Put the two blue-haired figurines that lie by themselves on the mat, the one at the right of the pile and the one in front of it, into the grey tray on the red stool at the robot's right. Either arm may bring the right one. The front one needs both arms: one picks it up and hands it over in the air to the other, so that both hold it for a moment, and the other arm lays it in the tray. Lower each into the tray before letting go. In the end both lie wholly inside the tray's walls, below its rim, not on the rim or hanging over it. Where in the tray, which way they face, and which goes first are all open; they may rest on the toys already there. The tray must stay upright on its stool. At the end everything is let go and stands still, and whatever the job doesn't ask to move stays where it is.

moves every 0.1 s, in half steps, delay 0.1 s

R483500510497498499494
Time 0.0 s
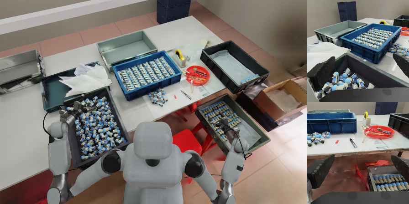C557 R616771404468525591594502533101e602782258 L388735412537526589592500461100e374753261

R465500523496498498494
R443498536495494496490
R428498543494492494493e538476517
R412496552491492493490e550466526
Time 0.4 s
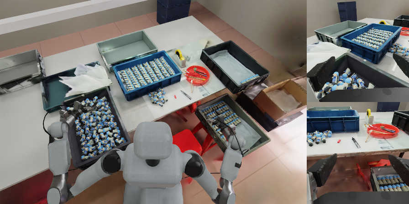C557 R608771411467529590594501535090e605781262 L388735412537526589592500461100e374753261

R399502553489490493493
R393500559489488493490
R391496563490488492493e567458570
R391496563491488493490e572442578
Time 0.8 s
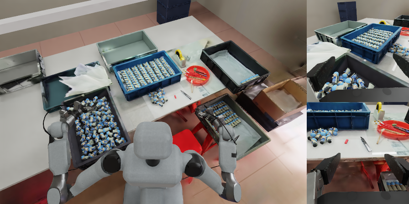C557 R588772423463538585592499540079e616775273 L388735412537526589592500461100e374753261

R390506558489488493493
R394512561489490493489
R392508562489490493493e548442616
R395512562488490491490e541434624
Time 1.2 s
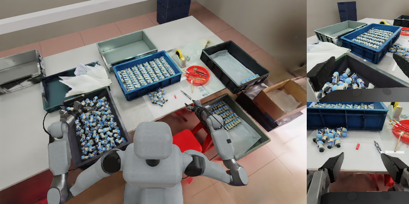C557 R566774436460547579589500546067e626765293 L388735412537526589592500461100e374753261

R402518563488488488493
R401522561480482486489
R406528561473480481493e510354666
R416536566467478476491e488322679
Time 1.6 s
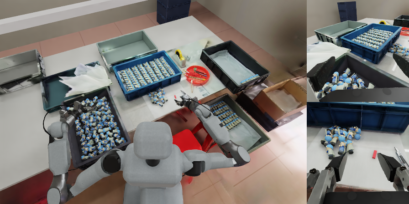C557 R546778446455558568583500555056e630751319 L388735412537526589592500461100e374753261

R413546573462474471494e457292698
R426552574463476469500e432292691
R445550577465478465500e410296677
R477540572472484465500e407326641
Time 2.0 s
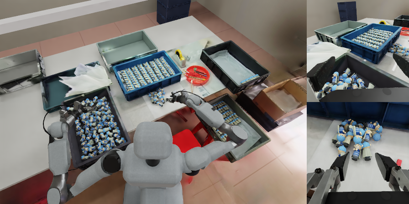C557 R527787452451573547573506568050e624730343 L388735412537526589592500461100e374753261

R501528564483490471500e415372599
R518506543495498484500
R514506512
R505502501
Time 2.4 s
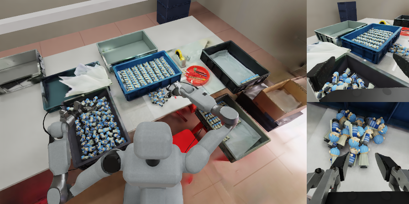C557 R527791461459583539571502571050e613712358 L388735412537526589592500461100e374753261

hold
hold
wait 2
R501518506500502500486
R502534511500502500486
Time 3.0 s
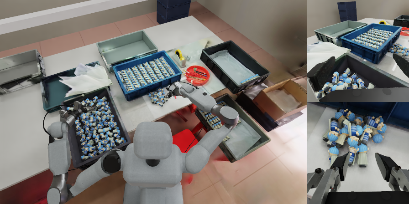C557 R527791461459582539571502571046e613712359 L388735412537526589592500461100e374753261

R502554511500502500488
R503562512500502500495e481498518
R501558509e479490519
R504550507
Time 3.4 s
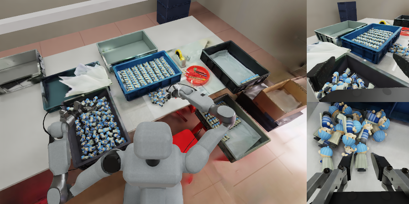C557 R526802463459582539571502570035e610714361 L388735412537526589592500461100e374753261

R501532509
R499530503
R500520500500500500465e489490509
R503510501500500500465e491486505
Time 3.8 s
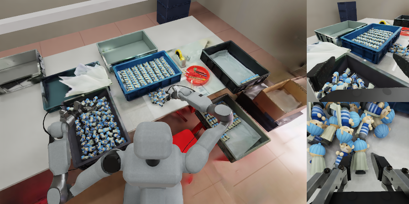C557 R526807464459582539571503570023e608714363 L388735412537526589592500461100e374753261

R504502502499500498477
R501500502500500500483
R500498500500500500483
R500498500500500500483
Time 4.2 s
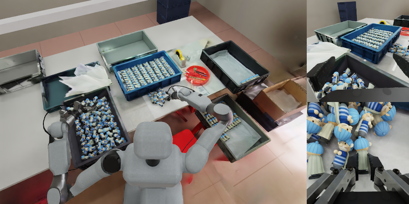C557 R526807465459582539571502570017e607712364 L388735412537526589592500461100e374753261

R500484500
R502470499
R504448495
R509438492e509454480
R520434486e514446473
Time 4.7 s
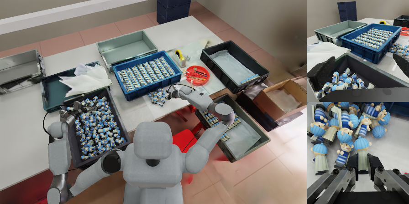C557 R528799463459583539572503570017e609708361 L388735412537526589592500461100e374753261

R533436481
R536450479
R529458483
R513478487e504472484
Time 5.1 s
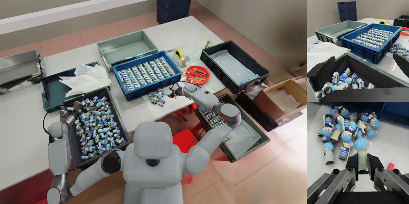C557 R534788460459582539572502570017e612701356 L388735412537526589592500461100e374753261

R502492496e495476496
hold
hold
hold
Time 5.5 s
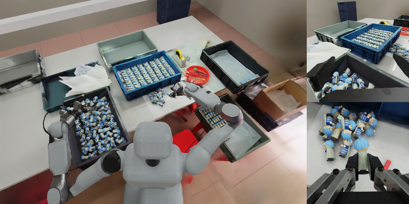C557 R535787460460583539572502570017e613698354 L388735412537526589592500461100e374753261

hold
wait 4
R523498496501502502490 L516502504497498499500
R546496491504504502490 L535506507496496498500
R578498486504506502490 L560508511493494497492e495474491
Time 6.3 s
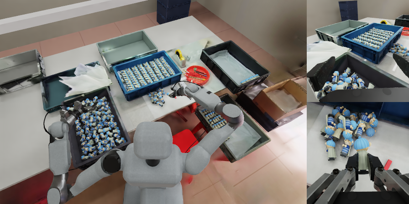C557 R539787459459581541572502569017e615698351 L390736413535527590593499463100e374752261

R587498481504506502490e539494444 L570512512491492496492e490464492
R608496478505508504490e547500430 L585518514488492495490
R621496472507510503490 L595518515487490494494
R633500470508512505490 L608518517487492494493e471458533
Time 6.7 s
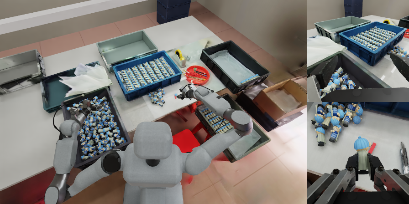C557 R560786454459579546576502565017e624700338 L404739416528532590596491473090e371746264

R628502466507510508490 L613516519488492495495e461438549
R633506465506510506490 L611522518486490497493
R636508466507512503490 L614520516485490495495
R636510466505516501490 L615522518485490495493
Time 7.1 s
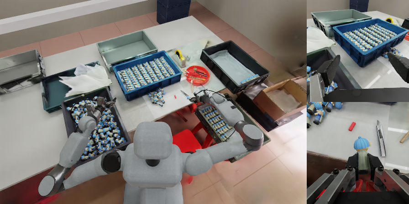C557 R586787446459575552580502560017e634708320 L424742421521540589597484484083e364736279

R635514464504518500490 L613522519485490495495
R633518461503518498490e517562420 L611524518485490495492
R633522458503520498490e512564423 L608526517486490497494
R631528457503522498490 L606532518487490494492
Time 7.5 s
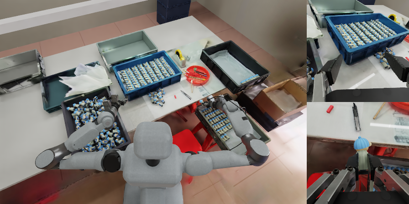C557 R613790438466573559586499550017e638719303 L445746426514547587597478496074e361720309

R628534454501522497490 L605538519487490494495
R626536450501520497490 L597542522485490495493
R627534452502520496490 L598544523485488495495
R626542450504522495490 L594544525483484491493
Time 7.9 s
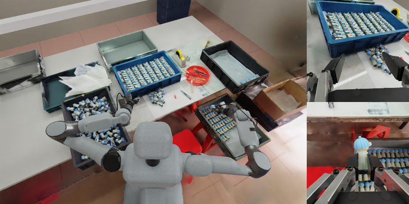C557 R638798428476573564593497538017e638727291 L465754430509555583596472508067e373705342

R625546449502522496490 L594546525480482491495
R622556444501524497490e495500473 L588548527477478488492
R622564439498524497490e499490482 L586550528475474485494
R617576435491528496490 L582552528474470483492e611502585
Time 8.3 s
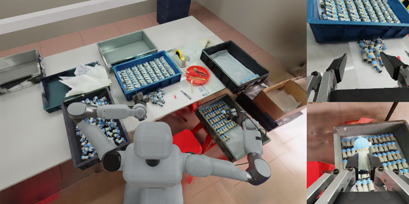C557 R661807418488572568597494524017e637730285 L483765434502568573590467528059e394701366

R616580436487534498490 L582554528472470484495e607516574
R601588435487536498490 L576556529473470486494
R596596434486536497490 L573560529472468484500
R582606435485534498490 L566560526475470485500
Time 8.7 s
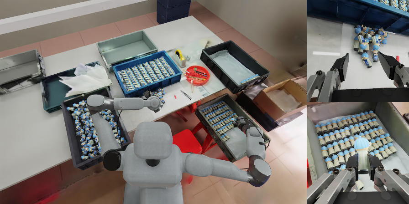C557 R682823407505577564600494498017e637728288 L499777437496582557578467553052e414706380

R579612437485532498490 L559558525477474485500e570572535
R567624441486524497490e505460618 L549552520478478487500e558576526
R561632443485518495490 L543550514479480489500
R545636447485508495490 L532536511485484490500
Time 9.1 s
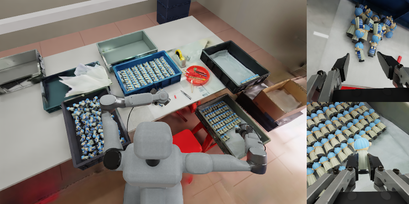C557 R695845400517579558598495479017e637726305 L510788441495590544565470569051e427717386

R535628454488502495490 L525528511489486493500
R529608462491500496490 L513514506493492497500e518534503
R523588472494500494490 L507504503e508528502
R519562484e483570515 L503502498
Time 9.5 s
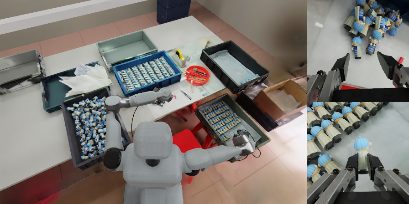C557 R699866396519581555597493478017e633736325 L513792442495592539560472575051e432722387

R511546487e486556504
R511522491
R508508493
R505500497
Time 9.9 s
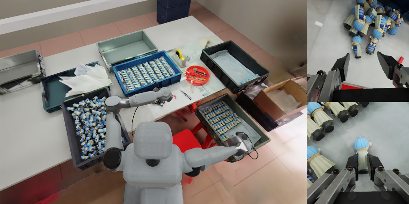C557 R700872394519582554597491478017e631744327 L513792442495592539560472575051e432723387

hold
hold
hold
R502500499500500500519 L504518502500500500487
R502500499500500500519 L506536506501500502487
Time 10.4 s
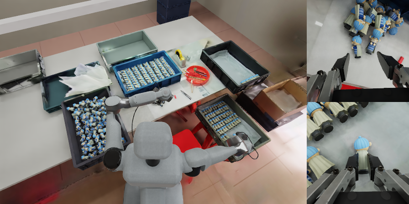C557 R700872394519582554597491478019e631744327 L514792442496592539560471575048e432724387

R502500499500500500516 L504552507501502502488
R502500499498500501505 L501560506501502502494
R499474498 L496558505
R497448499 L493552504
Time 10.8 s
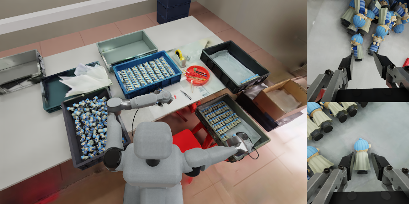C557 R700871394519582553597491479035e632740324 L514803444495592540561471574036e433729387

R495414503 L494538501
R484396507503500501500 L494530501
R466376520509494495500 L497516502500500500464
R452368524512488488500e515470310 L497508502500500500464
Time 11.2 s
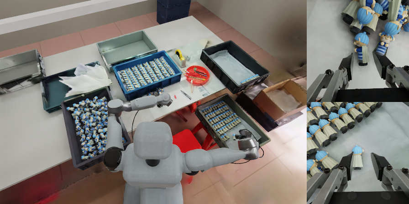C557 R700851392522582553597486481035e636728308 L514808444495592540561471574025e433733387

R429366537518480480500e495514303 L498502501500500500476
R424358548525474471500 L498502501500500500482
R409366547526468466500 L500502500500500500482
R409374538524468462500 L500502500500500500482
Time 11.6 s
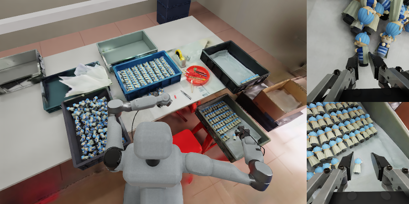C557 R687825397528569566594467495035e635726276 L513809444496592540561471574019e432733387

R402386530520468463500e475482426 L500482500
R398392528519466461500e478472443 L500462500
R387406525518466459505 L512436505503506501490
R384416520517468462505 L523422507505512501490
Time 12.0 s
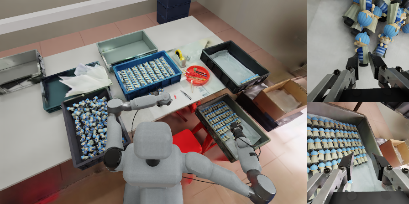C557 R669802402529550582579439509036e630724262 L513803444495592540562472573019e432730387

R374426523517466462505 L527438507512530505490
R374430523519466461500 L525458506518548508490
R369444522517468462500e500468504 L517474501520554509490
R368454520516468460500e508466518 L516478500520554509490
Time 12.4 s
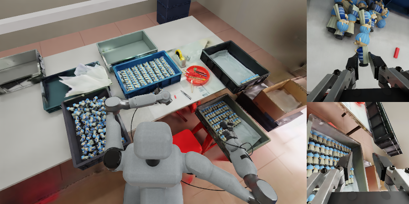C557 R644787407521530593554417515041e628721258 L519792447505587550582468548019e429724386

R359462521516466460500 L521478499520554509490
R361466520516468460500 L521480499521554511490
R361472520516468460506 L522482501521554511490
R361472520517468462506 L522486501520554509490
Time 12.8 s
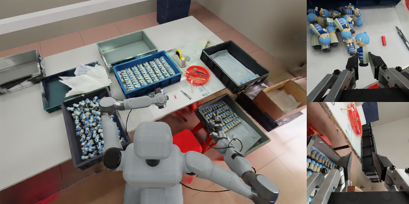C557 R616779411505514599522403512043e631717264 L524788448521579557595470506019e420722384

R364476522517468462506e524490565 L520486502520554509490
R364478525516468460500e524492572 L517486501520554509490
R364478530515468459500 L520484502520552509490
R367474535516468460500 L518486503518552510490
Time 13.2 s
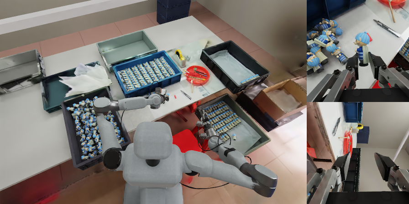C557 R588774416484503599490401502048e635718277 L530784449540573556591479464019e413718381

R371474544519468461500 L518486503518554510490
R375476551519468461500 L515486510520552509490
R397482561516472465500 L515486510520550509490
R419480567516476467500 L517486509520550509490e504448495
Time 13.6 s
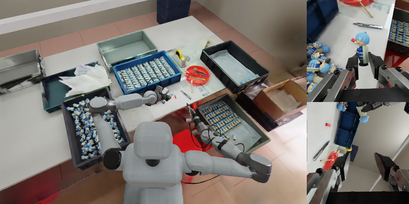C557 R562771426462500593464408485048e638722292 L536780448556568546569492428019e410713380

R448486561512482474500 L516484511520552509490e515438498
R469490553510486482500 L513484513522552513490
R491496531506494490500 L512486516521550511490
R501496513 L517484513520550509490
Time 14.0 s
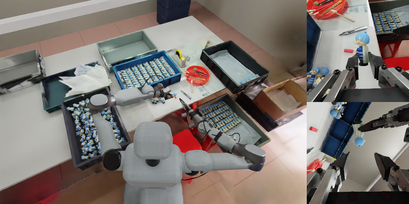C557 R554769436453500588454415475048e638726303 L541777448568567531534508406019e413705380

L514486515517542509490e542468508
L511488514516536507490e542474508
L505492513513528506490
L504494511509520507490
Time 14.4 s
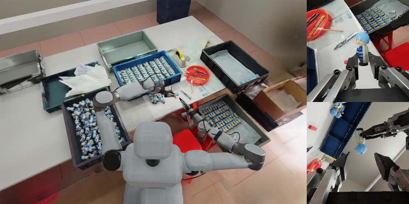C557 R554769436453500588454415475048e638726304 L545774449572567518506520402019e420701381

L502494508504510502490
L501496506
L498500504
hold
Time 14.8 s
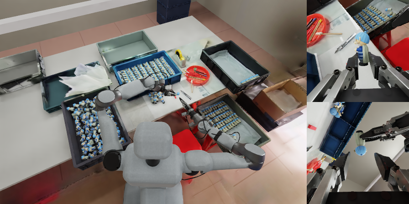C557 R554769436453500588454415475048e638726305 L545773450572568516502521402019e422700382

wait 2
R495500515502500496500
R491498528507502491500
R487496540507502491500
R484496544505502492500
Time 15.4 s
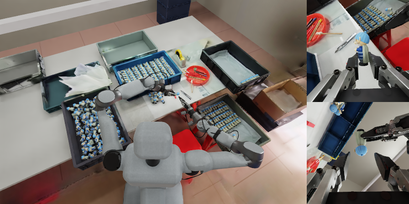C557 R553769441453499588450418473048e637727309 L545773450572568516501521402019e422700382

R483496542504500495500
R484498535
R490500527
R491500520
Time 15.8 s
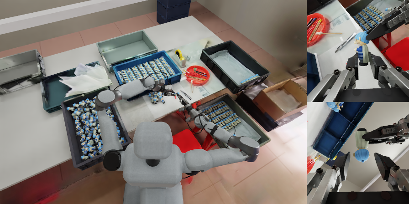C557 R549769448453499588448420471048e636728316 L545773450572568516501521402019e422700382

R494500510500502500460
R498500504500500500460
R500498500499500503463
R500500500499500503475
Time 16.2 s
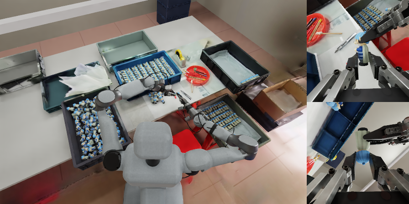C557 R549769449454499589448420472025e636729318 L545773450572568516501521402019e422700382

R499500498500500500475
R499500498500500500475
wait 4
L500500500500500500530
L500500500500500500530
L500500500500500500526
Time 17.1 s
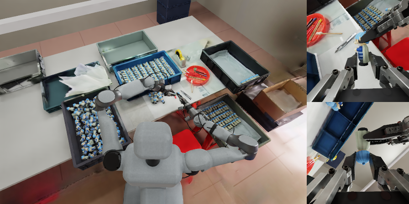C557 R549769449454499589448420472025e636729318 L545773450572568516501521402039e422700382

L500500500500500500509
hold
hold
hold
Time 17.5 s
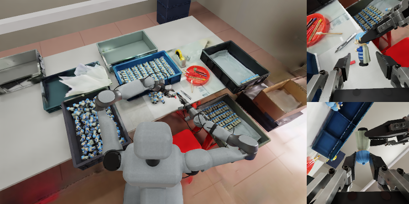C557 R549769449454499589448420472025e636729318 L545773450572568516501521402047e421699381

hold
L482484497
L464466491
R517500485497506507490 L440452489
R535500470497512514490 L429448482
R555504451493516520490 L419458478
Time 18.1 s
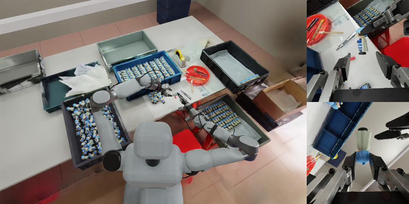C557 R553767447458497591450417474025e636728314 L534765448572568516502521402047e413696377

R565510441491518524490 L417468475
R586512433490524529490 L431480478
R599516427487528533490 L448484482
R610524430485530534490 L474492488
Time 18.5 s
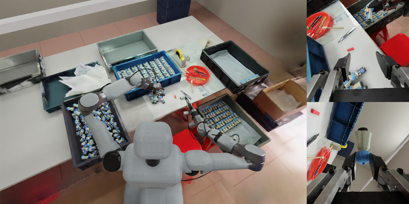C557 R571769435475497597466407488025e638724299 L520760444572568516502521402047e402693370

R616528436486530536490 L492496495
R622532446486532536490
R626538453485532537490
R623536457487530538490e492464458
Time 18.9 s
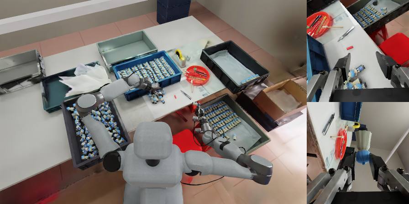C557 R596774424499503600492400503025e637719284 L519760443572568516502521402047e400692368

R629534458488532535490e490460464
R630536460487532533490
R631534457488532535490
R632532459488532535490
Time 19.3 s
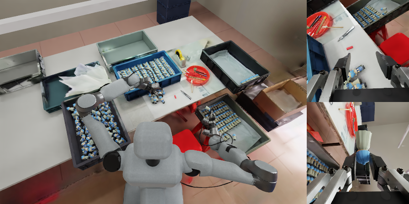C557 R623782415520515597522403510025e635713276 L519760443572568516502521402047e400692368

R634532460488532535490
R633532461488532535490
R634534462488532535490e491478485
R631536466490532534490e496482498
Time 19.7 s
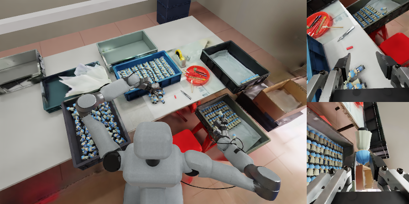C557 R649790407535532588551414511025e632710269 L519760443572568516502521402047e400692368

R630546465489532532490
R628556466487532533490
R628560468488532535490
R621568477490534534490
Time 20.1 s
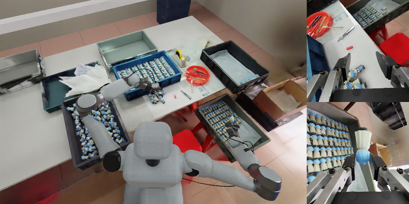C557 R674803400543551575573432505025e633710272 L519760443572568516502521402047e400692368

R619576478489534532490
R605592482488532535490e521524567
R604600483488534535490e521530578
R595610483486532531490
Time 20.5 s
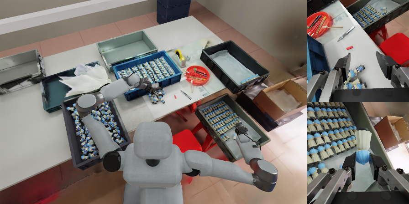C557 R694822396542569559589455490025e636717283 L519760443572568516502521402047e400692368

R590612484486532531490
R580620483489526525490
R574622484491520517490
R558620480492512507490
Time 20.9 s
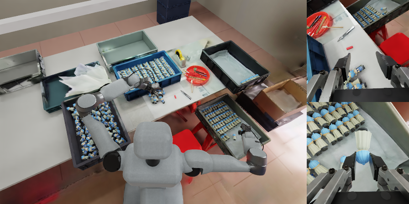C557 R707847395535581547593474476025e637729302 L519760443572568516502521402047e400692368

R548608483496506498490
R531594482
R525580483e477582535
R521554488e479568519
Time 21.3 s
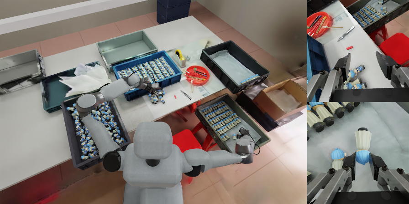C557 R712867394536582545593473475025e634743316 L519760443572568516502521402047e400692368

R517538490
R513516495
R510504497
R506498499
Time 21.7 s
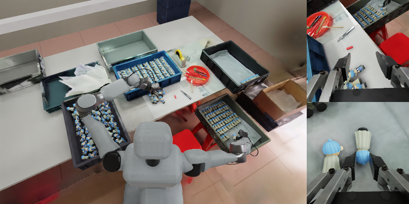C557 R714872393537582544593472474025e631751318 L519760443572568516502521402047e400692368

hold
hold
hold
R499500503501500502517
R498500501501500502518
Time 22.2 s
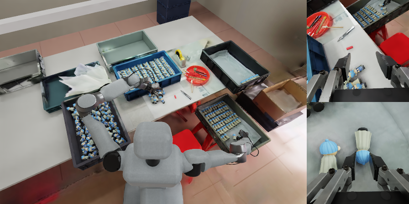C557 R714872393536582545593473474026e631751318 L519760443572568516502521402047e400692368

R502498499500500500515
R502500499500500500505
hold
hold
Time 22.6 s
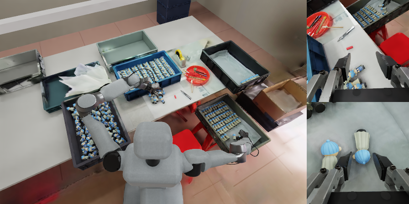C557 R714872393536582545593473474042e632750318 L519760443572568516502521402047e400692368

hold
R500480500
R500460500
R498432501
R492418502
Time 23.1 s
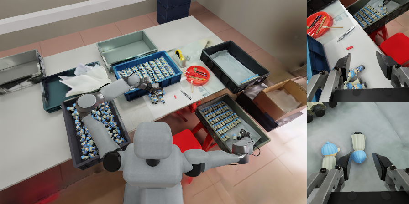C557 R715864392537582544592472474042e634743313 L519760443572568516502521402047e400692368

R480404505
R475392505
R472396507
R473404509
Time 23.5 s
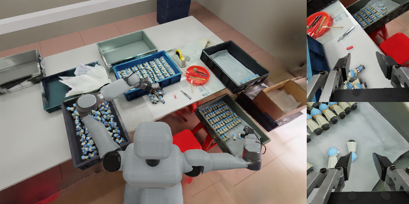C557 R713844390537582544592472474042e638729302 L519760443572568516502521402047e400692368

R475424508
R482438508
R489468504
R496488505
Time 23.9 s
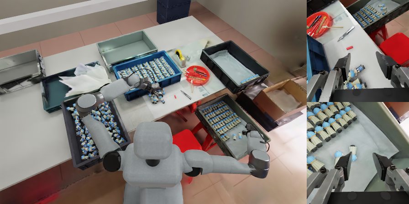C557 R710832391536582545593473474042e638722294 L519760443572568516502521402047e400692368

hold
hold
hold
hold
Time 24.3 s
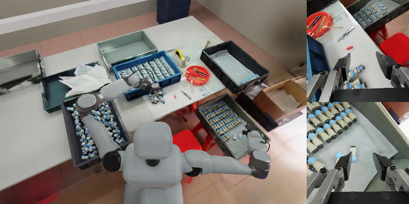C557 R710832391536582545593473474042e638721293 L519760443572568516502521402047e400692368

hold
hold
hold
hold
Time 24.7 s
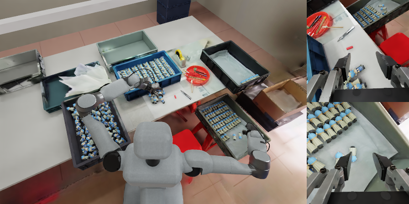C557 R710832391536582545593473474042e638721293 L519760443572568516502521402047e400692368

hold
hold
hold
hold
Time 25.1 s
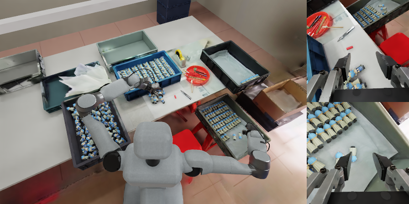C557 R710832391536582545593473474042e638721293 L519760443572568516502521402047e400692368

done
